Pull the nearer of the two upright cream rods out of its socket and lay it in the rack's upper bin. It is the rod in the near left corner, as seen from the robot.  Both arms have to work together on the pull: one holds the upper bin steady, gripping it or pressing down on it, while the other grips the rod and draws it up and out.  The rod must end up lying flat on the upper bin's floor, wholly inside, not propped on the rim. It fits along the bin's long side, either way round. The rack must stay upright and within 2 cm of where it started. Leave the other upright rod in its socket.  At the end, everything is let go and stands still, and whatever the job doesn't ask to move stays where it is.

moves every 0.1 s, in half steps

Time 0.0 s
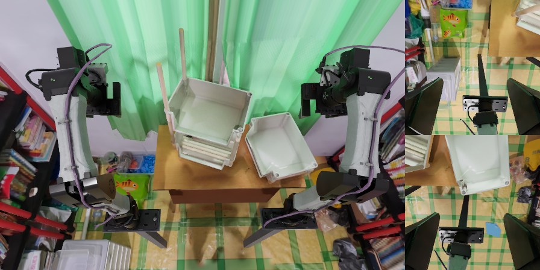C557 R597653373496589545600502505087 L423654369496587548600501506087

R482506503500504500500 L526512510512508498500
R466512506500506500500 L552524522526516496500
R468512505500506500500 L548516520526516496500
R457514507502512500500 L556498529537516494500
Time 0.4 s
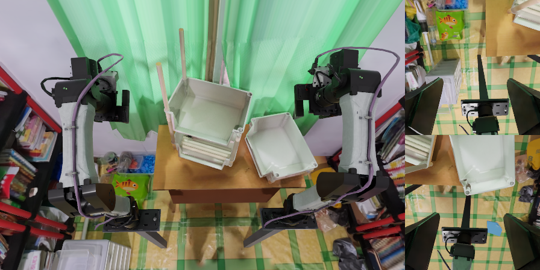C557 R592656374495590543600503505087 L428661369499586551600501499087

R445514509506518499500 L562490542547518490500
R442514508506518499500 L563500536541518489500
R440512508508522499500 L565496538540520487500
R441510512510528498500 L562490544544518487500
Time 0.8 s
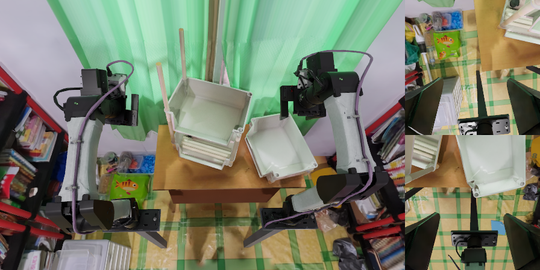C557 R581661376497590543600502502087 L436665372506578562600500490087

R433514513510528498500 L568496543544520487500
R430516516508528501500 L572494543544522487500
R432520519508530499500 L572488545546522486500
R433528521506532499500 L572484545546522484500
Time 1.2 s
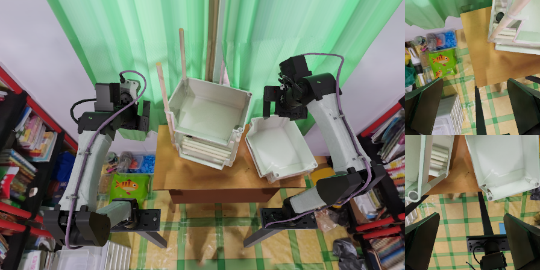C557 R568663377501589546600502495087 L445671376515569571598499480087

R429536522504530497500 L572484543548522484500
R429536524504532497500 L572480545548522484500
R431532524504530497500 L572478543548522484500
R436536527506530499500 L565472548550518484500
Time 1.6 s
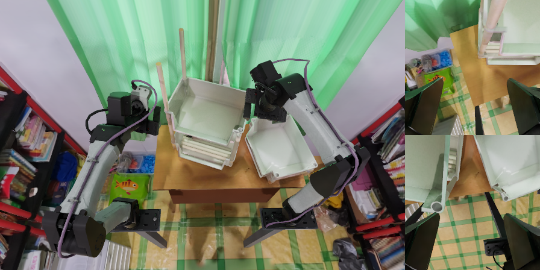C557 R555670380506590543599500486087 L454677380525557578595499470087

R438536533508528499500 L559468549554516481500
R443532536510526500500 L553462548553514479500
R463546545508522501500 L548454555559510476500
R482550548508518501500 L542444558561508476500
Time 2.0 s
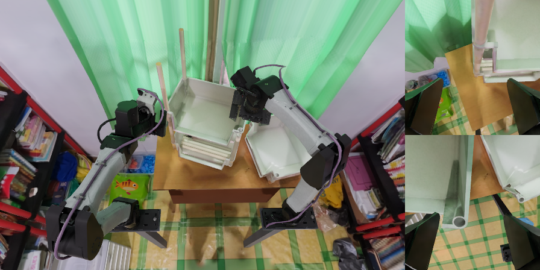C557 R546678384509590543598500478087 L460681386531542585594499466087

R497546543508514501500 L535440553555508477500
R504548536506510497500 L535438555553506479500
R510542535506508497500 L535442555547506480500
R511538533504506497500 L535452551542506483500
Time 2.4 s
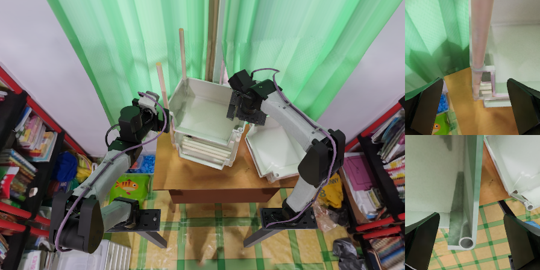C557 R545685388510589545597502475087 L463680393534524591594499465087

R512530526503506495500 L527450540536504484500
R511526520501504496500 L522448533532504487500
R511524514 L521450527528504487500
R512524512499502494500 L518458523525504490500
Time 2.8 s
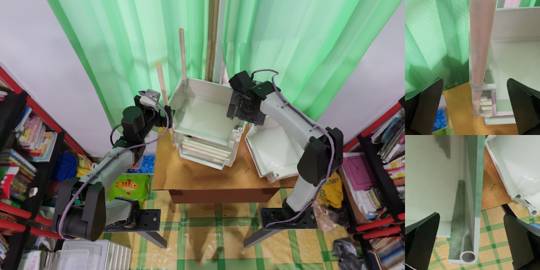C557 R545688391510588546596503473087 L465678399536513593593499464087

R514524510499502494500 L518466521521504490500
R514524510499500494500 L517470519519504491500
R514524510499500494500 L517472519517504491500
R512520508499500494500 L516474513515504491500
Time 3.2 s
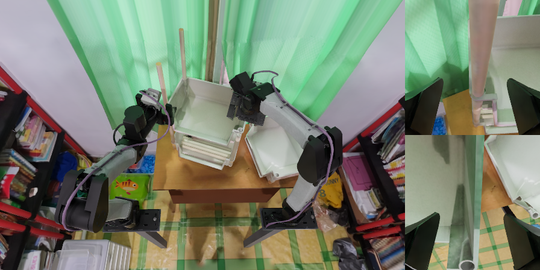C557 R546690392510588547596504473087 L466677402536509593593499464087

R511516504499500494500 L513472508513502492500
R511514502497500492500 L513470504511502494500
R510512500497500492500 L511474502509502494500
R510510500497500492500 L509478503509502494500
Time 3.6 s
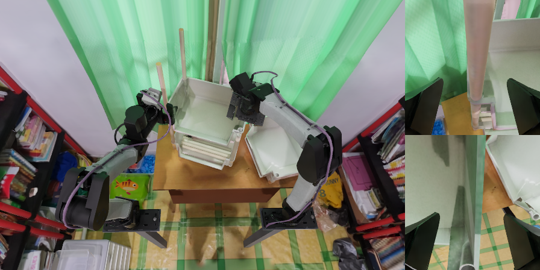C557 R546691393510588547596504473087 L467676402537507593593499463087

R510508500497500494500 L507476503509502494500
R510508500497500494500 L507478503507502495500
R510508500497500494500 L506480501507502495500
R510508500497500494500 L506480501507502495500
R510508500497500494500 L504482501507502495500
R510508500497500494500 L506482501507502495500
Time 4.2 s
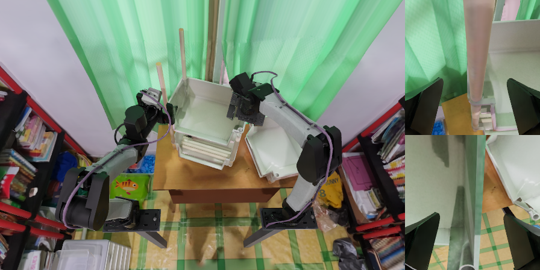C557 R546691393510588547596503473087 L467676402537506593593499463087

R510506500497500494500 L506482501507502495500
R508504499 L506482501505502495500
R506502499 L504482501505502495500
R506500499 L506482501505502495500
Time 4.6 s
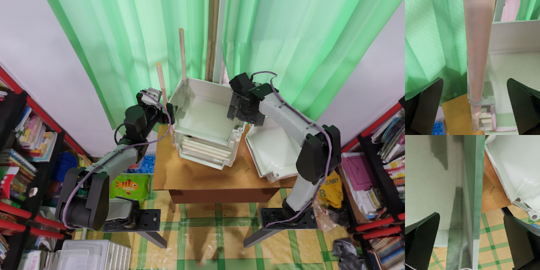C557 R547692393511588546596502474087 L467676402537506593593499463087

R506500499 L506482501505502495500
R506500499 L504482501505502495500
R506500499 L506482501505502495500
R506500499 L506482501505502495500
R506498497 L504482501505502495500
R504498497 L504484501505502495500
R504498497 L506482501505502495500
R504500497 L506482501505502495500
R504500497 L504482501505502495500
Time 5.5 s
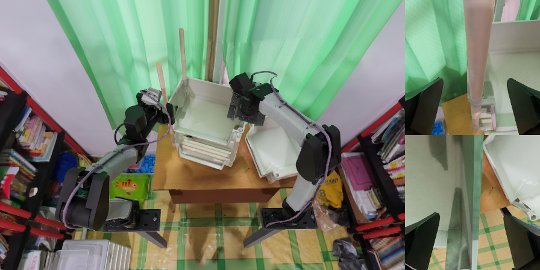C557 R547692393511588546596501473087 L467676402537506593593499463087

R502498498500500498481 L506482501505502495480
R502500498500500498481 L505482503505502495480
R501500496500500498470 L505482503505502495470
R501500496500500498481 L507482503505502495482
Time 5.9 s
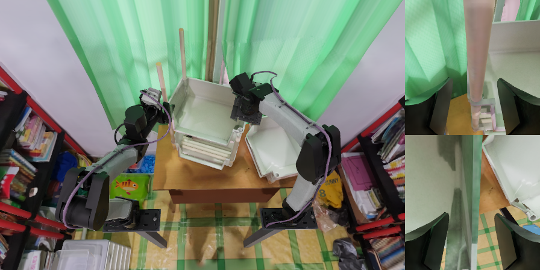C557 R547692393512588546596501473057 L467676402537506593593499463056

R499500496500500498488 L507482503505502495489
R499500496 L505484503505502495500
R499500496 L505484503505502495500
R499500496 L504482501505502495500
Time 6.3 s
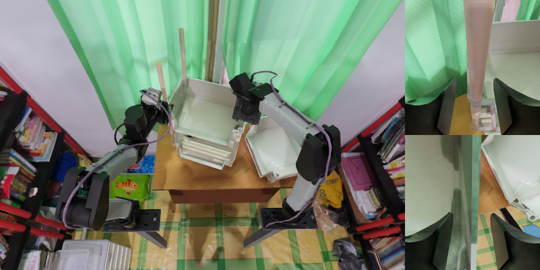C557 R547692393512588546596501473050 L467676402537506593593499463050

R499500496498500500460 L506482501505502495460
R499500496498500500460 L507482503505502495460
R497500494498500500465 L505482503505502495465
R499500496498500500488 L505482503506500497483
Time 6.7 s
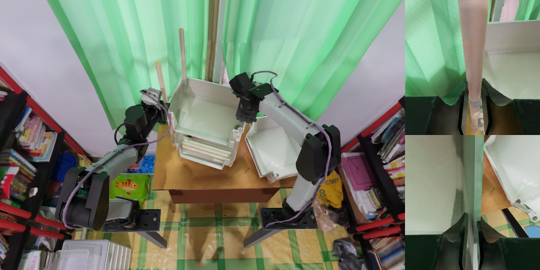C557 R547692394511588547596503472010 L468676402537506593593499463017

R501500494498500498491 L503482504506500497484
R501500494497496496491 L503482504506500497484
R501500494497496496491 L505482503506502497490
R503500493497496496492 L505472503506500497490
R503500493497496496492 L505460503508500497490
R503500493497496496492 L503438504506500497490
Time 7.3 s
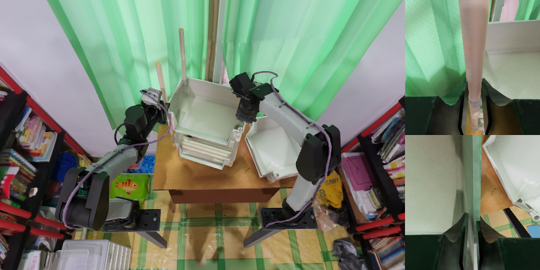C557 R547692394511588547596503471009 L468676402537506593593499463017

R501500494497494496492 L505422503506502497490
R503500493497494496492 L504416501508502497490
R503500493497494496492 L504410499512502496490
R503500493497494494492 L502416500512500496490
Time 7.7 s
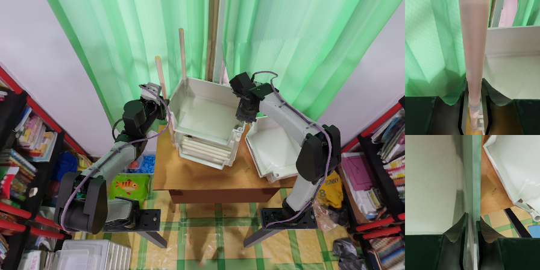C557 R547692394511587547595504471009 L468670403537507592593498463017

R503500491497494494492 L502422500510500496490
R503500493497494494492 L502426500510500496490
R505500493497494494492 L502428498510500496490
R505500493497494494492 L502434498512500496490
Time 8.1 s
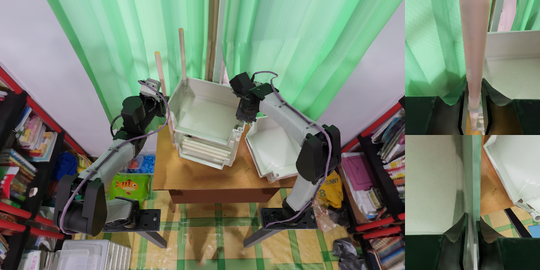C557 R547692394511587547595504470009 L468667403537508592593498463017

R505500493497494494492 L502434498512502496490
R505500493497494494492 L504434497512502496490
R505500493497494494492 L502428498512500496490
R505500493497494494492 L501432496512500496490
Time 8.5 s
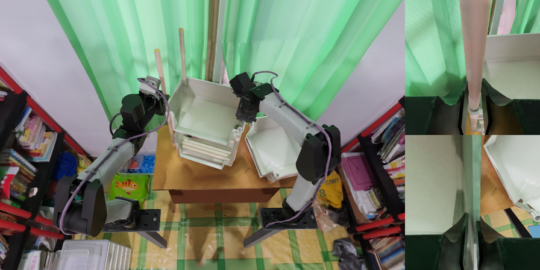C557 R547692394511587547595504470009 L468665403537507592593498463017

R505500493497496494492 L501440496510500496490
R505500493497496494492 L501446496510500496490
R507500493497496494492 L501448496510500496490
R505500493497496494492 L501448496512502496490
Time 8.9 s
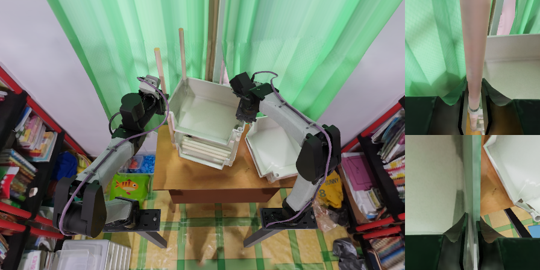C557 R547692394511587547595504470009 L468664403537508592593498463017

R505500493497496494492 L503446495512502496490
R505500493497496494492 L501446496512500496490
R507500493497496494492 L501446496512500496490
R505500493497496494492 L502446498512500496490
R505500493497496494492 L502446498512500496490
R505500493497496494492 L501444496512500496490
R507500493497496494492 L501446496512502496490
R507500493497496494492 L502444498512502496490
R505500493497496494492 L502444498513500496490
R500500500500500500492 L500500500500500500490
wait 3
L502480500
L502462500
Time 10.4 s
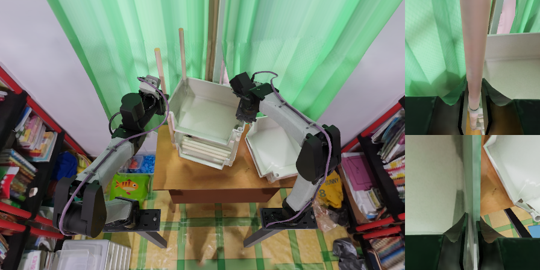C557 R547692394511587547595504470009 L468665403537510592593498463017

L504448501501502504490
L507426505503504506490
R500500500500500500522 L517432507503510516490
R500500500500500500522 L526454510498516527490
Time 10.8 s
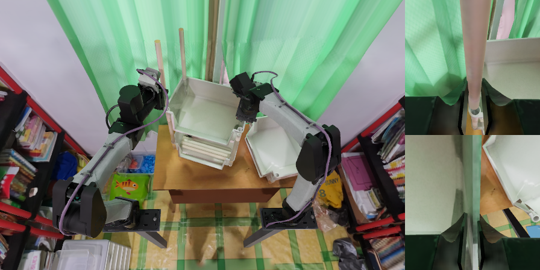C557 R547692394512588547596502473020 L469657404538511592593500462017

R498500500500502502533 L538480512494522537490
R491498506503506508517 L547498513489526544490
R486484500506508509515 L548504508488530549490
R483470495508508509506 L548502506490532550490
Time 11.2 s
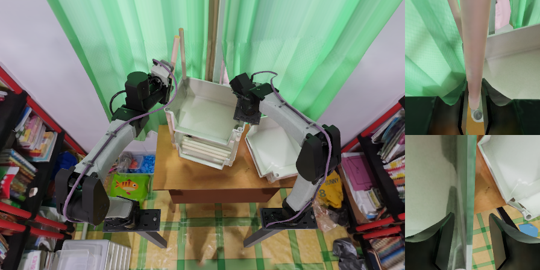C557 R548692392514588545597498475048 L474657407543524587587516453017

R481450485510510511513 L545504503490532550490
R480430479512510512511 L545510501490534550490
R495410472514512514522 L544514499490534550490
R513398465517516515516 L542516497490534550490
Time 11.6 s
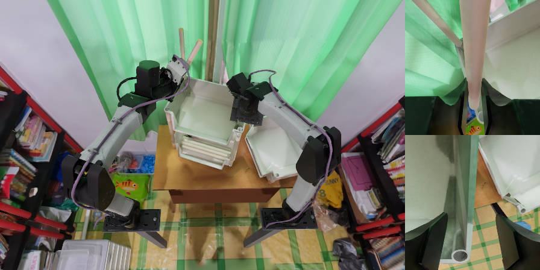C557 R548687388515588544597495477070 L480659409547539579574532441017

R514412473517516515510 L530510495492526536490
R524418474519516515513 L525510494493524534490
R534426472516516513512 L521510494494522536490
R534434474516514513508 L524504498495520531490
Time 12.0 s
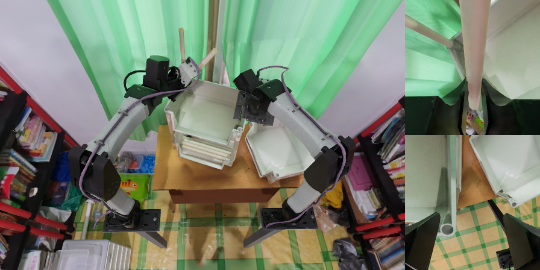C557 R552677383516587548597496476086 L484662409548551572560540431017

R542430471516514513500 L526508498494522536490
R552430469516514513500 L520514499493522542490
R554434469514514512500 L522520500491524546490
R550438469514512510500 L520526497490526550490
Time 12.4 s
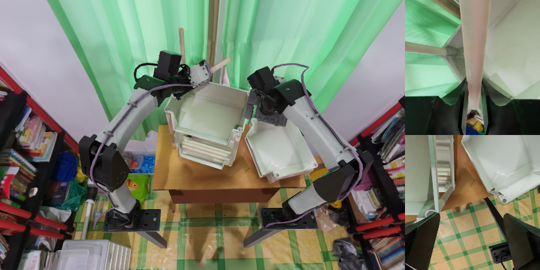C557 R560669378517585550596497473086 L489664410546561564544547423017

R538446475514510510500 L515532493488526553490
R531450481514510510500 L511534492488526553490
R522454488514510512500 L507536491489526555490
R517456491514510514500 L504538489489528555490
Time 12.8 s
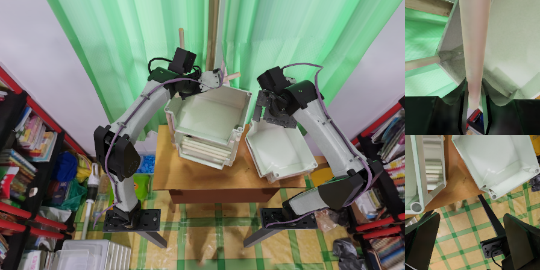C557 R566665374519585550596495473086 L493670411538574555523550417017

R510462498514510514500 L500538488489528555490
R502466502515508516500 L498540488487528555490
R497470505515508516500 L496538487488526553490
R495470505515508516500 L492536487488524549490
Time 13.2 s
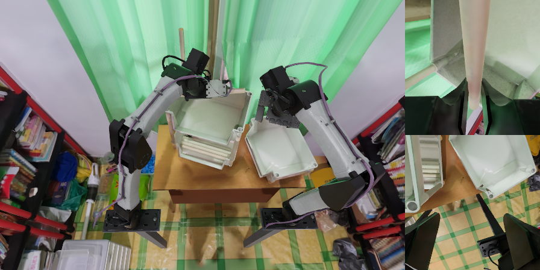C557 R567664373519585550596494473086 L495675411527584547500549413017

R495470505515510518500 L487530484489520542490
R493470505517510517500 L488522486492516536490
R493472505517510517500 L488518488493514532490
R493472505517510517500 L490518489493514530490
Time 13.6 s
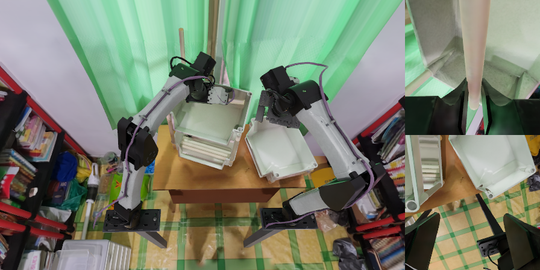C557 R568664373519585550596494473086 L495679410518589543487545412017

R493472507515510518500 L492516491494512527490
R493474507515510516500 L492516491494512525490
R491474508515510516500 L492514489494510525490
R491474508515510516500 L492508491495508519490
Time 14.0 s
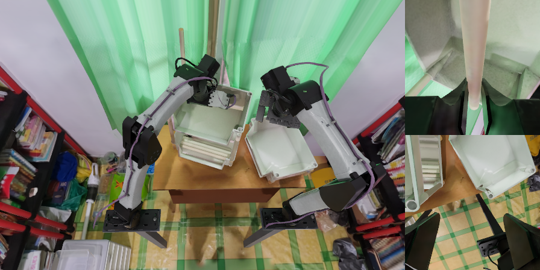C557 R568664373519585550596494473086 L495681410512590541479543412017

R491474508515510518500 L492504491494506515490
R491474508515510518500 L490502491496504511490
R491474508515510518500 L493502493495504509490
R491474508515510518500 L493502493495504509490
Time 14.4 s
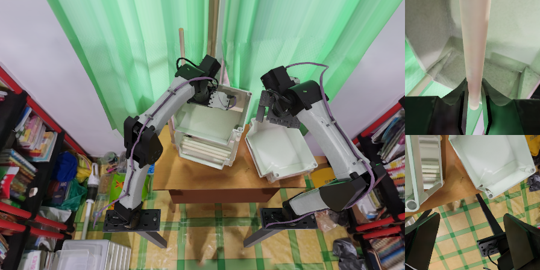C557 R568664373519585550596494473086 L495682410511591540477542412017

R491474508515510518500 L493502493495502509490
R491476510515510516500 L493502493495502509490
R489480510512508514500 L493504493495502509490
R487490510508504511500 L493504493495502509490
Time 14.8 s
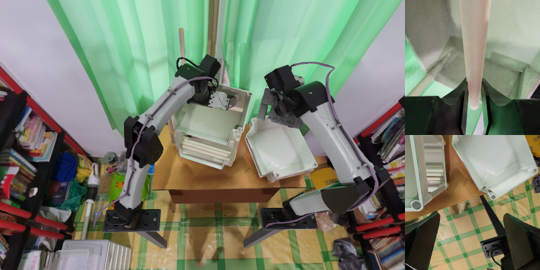C557 R568661372518583553595499470086 L495681410511591540477542412017

R487496510506504509500 L493504493497502509490
R489496510505502507500 L493504493497502509490
R489496510505502507500 L493504493495502509490
R489496510505502507500 L493504493495502507490
R489496510505502507500 L495504493495502507490
R489496510505502507500 L495504493495502507490
R489496510505502507500 L495504493495502507490
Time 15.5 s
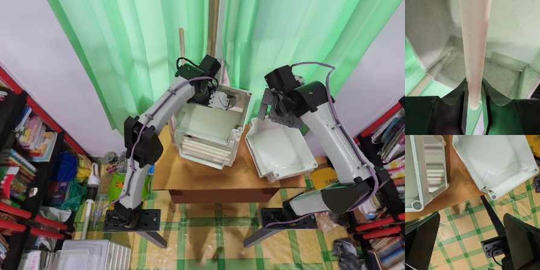C557 R568661373518583553595499470086 L494681410510591540477542412017

R489496510505502507500 L495504493495502507490
R489498510503502508500 L495504493497502507490
R491498506503500506500 L495504493497502507490
R494500503 L495502493497502507490
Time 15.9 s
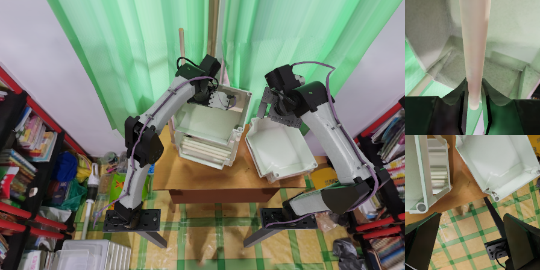C557 R567661374517582555595502469086 L494682410510591540476541412017

R494500501 L495502495
R496502501 L497502494
R496502499 L499502496
R496502499
hold
R498502498
hold
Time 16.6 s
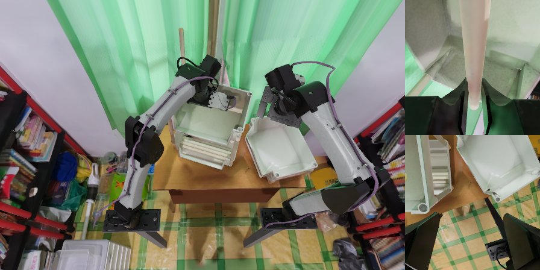C557 R567660374516582555595502469086 L494682409509592539475540412017

hold
hold
hold
hold
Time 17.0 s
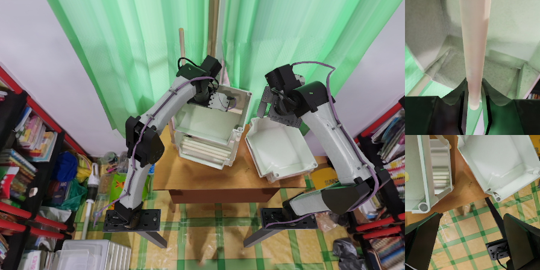C557 R567660374515582555595503469086 L494682409508592539474540412017

hold
hold
L498524500496500501490
L496548501492500501490
L496578499487500504490
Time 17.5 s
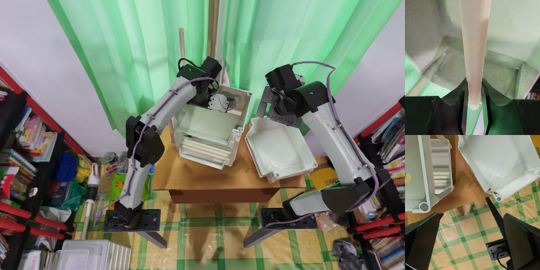C557 R567660374515582555595503469086 L493685408506593536473537411017

L496596501484500503490
L503580508490500500490
L508572509491500497490
L508562511495500495490
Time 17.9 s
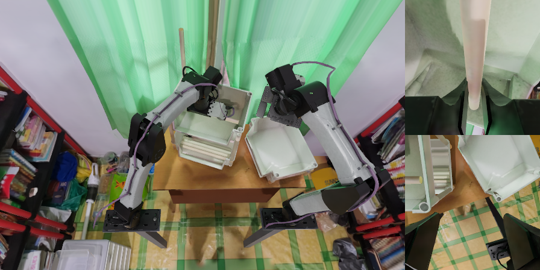C557 R567660374515582555595503469086 L493696407502595530472529409017

L506558509495500495490
L505556507495500495490
L505550507497498492490
L505546507497498492490
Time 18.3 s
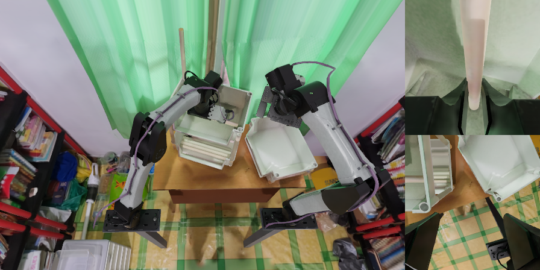C557 R567660374515582555595503469086 L493702407501596529471528408017

L503542506497498492490
L505534505497498492490
L503536504495498493490
L503536504495498493490
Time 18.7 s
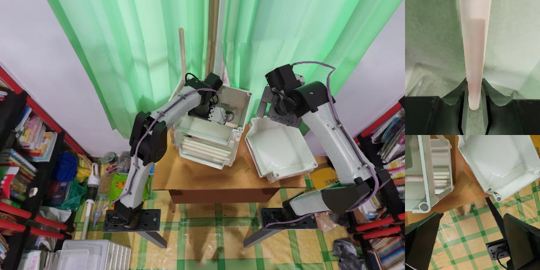C557 R567660374515582555595503469086 L493704408501596529471528408017

L502540502495498493490
L500536500495498493490
L500530502495498493490
L502524502497498492490
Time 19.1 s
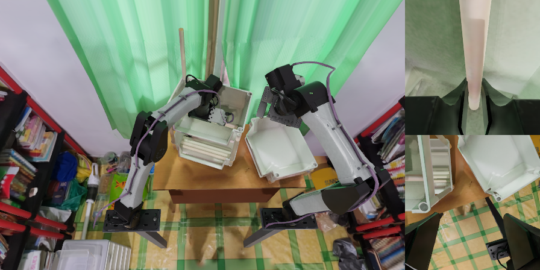C557 R567661374515582555595503469086 L493706408500596528471527408017

L502522502497498492490
L500522502495498493490
L500522500495498493490
L500522500495498493490
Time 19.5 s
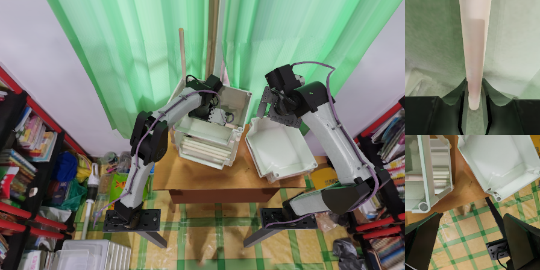C557 R567661374515582555595503469086 L493706408501596528471527408017

L500520500495498493490
L500520500495498493490
L500518500495498493490
L500518500497498492490
L500518500497498492490
L500518500497498492490
L500518500495498493490
L500518500495498493490
L500514500497498492490
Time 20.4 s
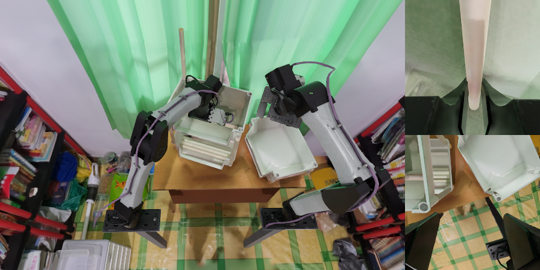C557 R567661374515582555595503469086 L493707408501596528471527408017

L500514500497498494490
L502514500497500494490
L502512500497500494490
L502510500497500494490
L500510500497500494490
L500512498497498494490
L500510498497498494490
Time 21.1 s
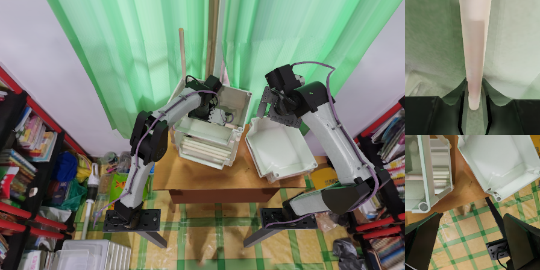C557 R567661374515582555595503469086 L493708408501596528471527408017

L500510500
L500508500497498494490
L500508500497498494490
L500508500497500494490
L500508500
L500508500
L500508500
L500508500
L500508500
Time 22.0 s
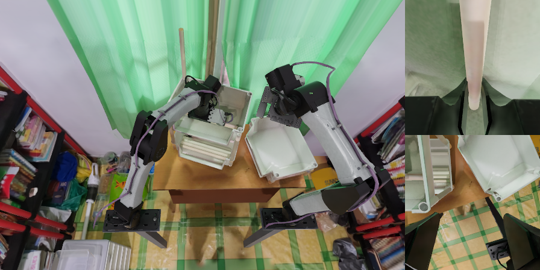C557 R567661374515582555595503469086 L493708408502596527472526408017

L502504500
hold
hold
L504502499
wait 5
L502500500500500498514
L502500498500500498511
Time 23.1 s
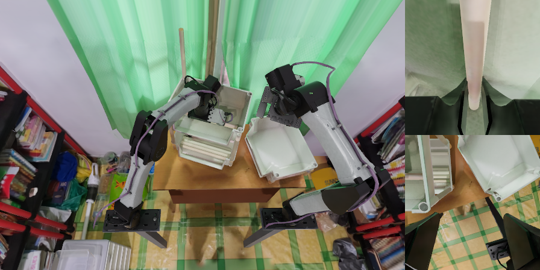C557 R567661374515582555595503469086 L493708409504596528472527408022

L502496498500500500516
L498494490496500501506
L497472480498500500507
L493448473
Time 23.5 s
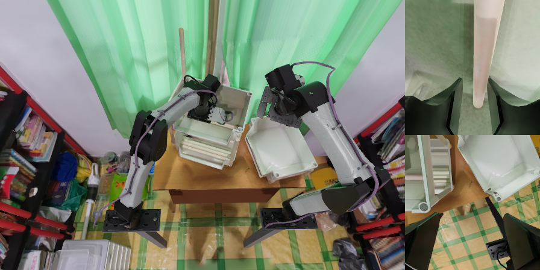C557 R567661374515582555595503469086 L494708410505596529473529408034

L486410466504500499512
L477372461510498498510
L458338468516498497521
L462358478516498497515
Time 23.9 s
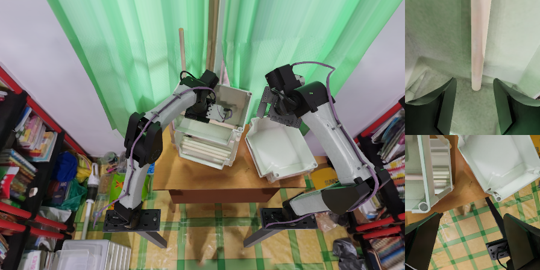C557 R567661374515582555595503469086 L492697407507595531473532409055

L453358484518498499509
L427374490512498502516
L406372493511498502516
L404374496511498502522
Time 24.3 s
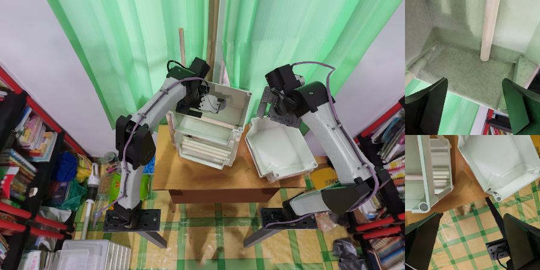C557 R567661374515582555595503469086 L484684409509593536475537410077

L413380490511500502512
L446410481507504503508
L469436475503504504500
L483454472503504504500
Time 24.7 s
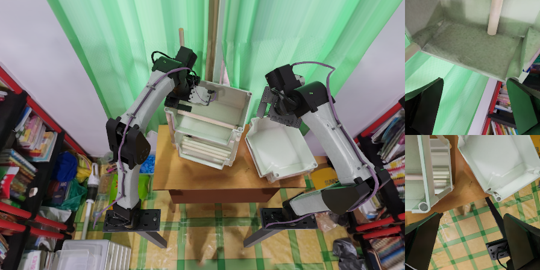C557 R567661374515582555595503469086 L476676410509592538475539411086

L486456478
L487456480505500503500
L487456480505500503500
L487456480505500503500
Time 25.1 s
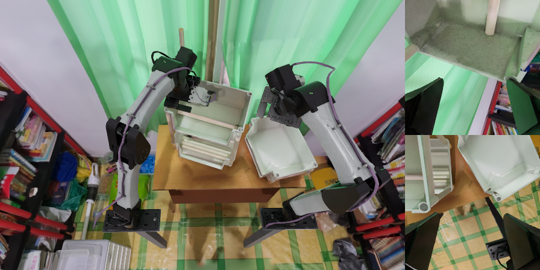C557 R567661374515582555595503469086 L476676409509593537474538411086

L487454482507500503500
L487454484507500503500
L487454484507500503500
L487454484507500503500
L489454484507500503500
L489454484507500503500
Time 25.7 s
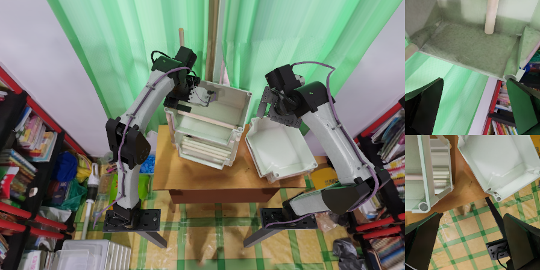C557 R567661374515582555595503469086 L476675409509593537474538411086

L489458486507498503500
L488464486507498503500
L488464488507498503500
L488464488507498503500
L490466487507498503500
L490466487507498503500
L488466488507498503500
L488466488507498503500
L488466488507498503500
L488466488507498503500
L488466488507498503500
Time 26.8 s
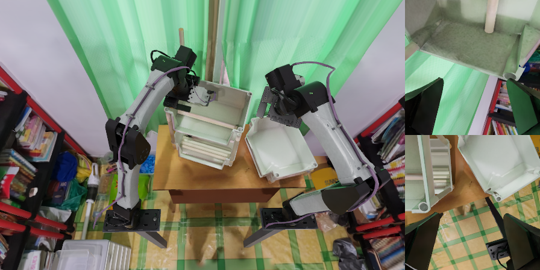C557 R567661374515582555595503469086 L476675409509593537474538411086

L488466488507498503500
L488468490507498503500
L491476493
L494490499
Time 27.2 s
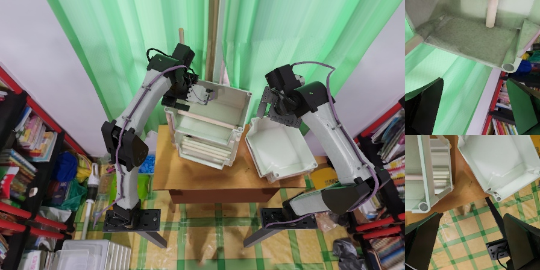C557 R567661374515582555595503469086 L475670407510592539474540412086

L496500503
L498504502
L498504502
L499504504
L499504504
L499504504
L499504504
L499504504
L499504504
L499504504
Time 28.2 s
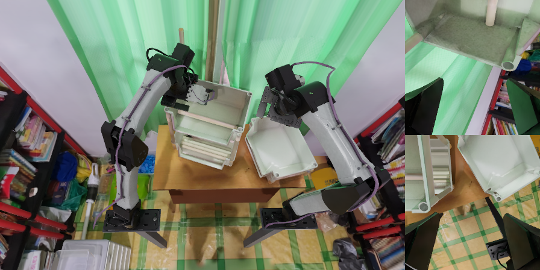C557 R567661374515582555595503469086 L475670407509592539474540412086

L501504504
L501504504
L503504504
L502506502
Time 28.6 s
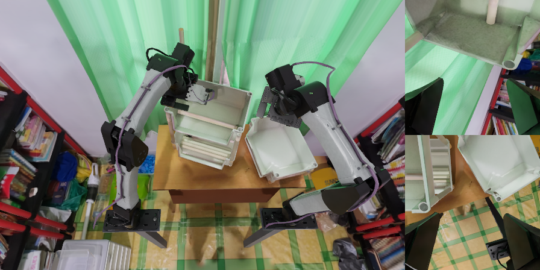C557 R567661374515582555595503469086 L474670407508591540474540412086

L502506502
L502508502
L502508502
L502508502
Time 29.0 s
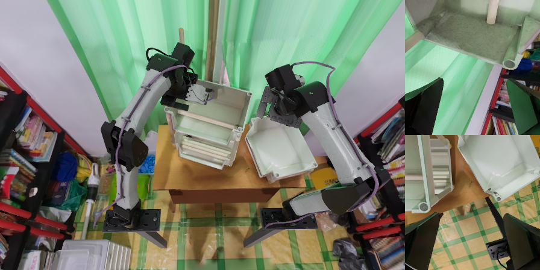C557 R567661374515582555595503469086 L474670407508591540474541412086

L502508502
L502508502
L502508502
L502508502
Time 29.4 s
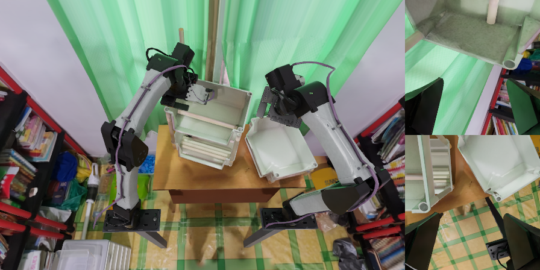C557 R567661374515582555595503469086 L474670407508591540474541412086

L502508502
L502508502
L502508502
L502508502
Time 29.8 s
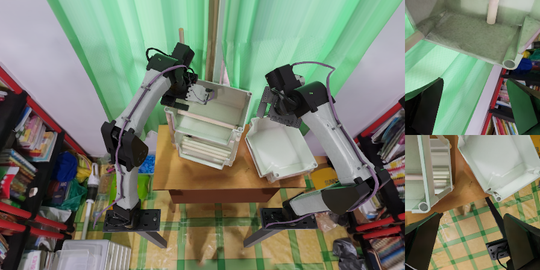C557 R567661374515582555595503469086 L474670407508591540474541412086

L502508502
done
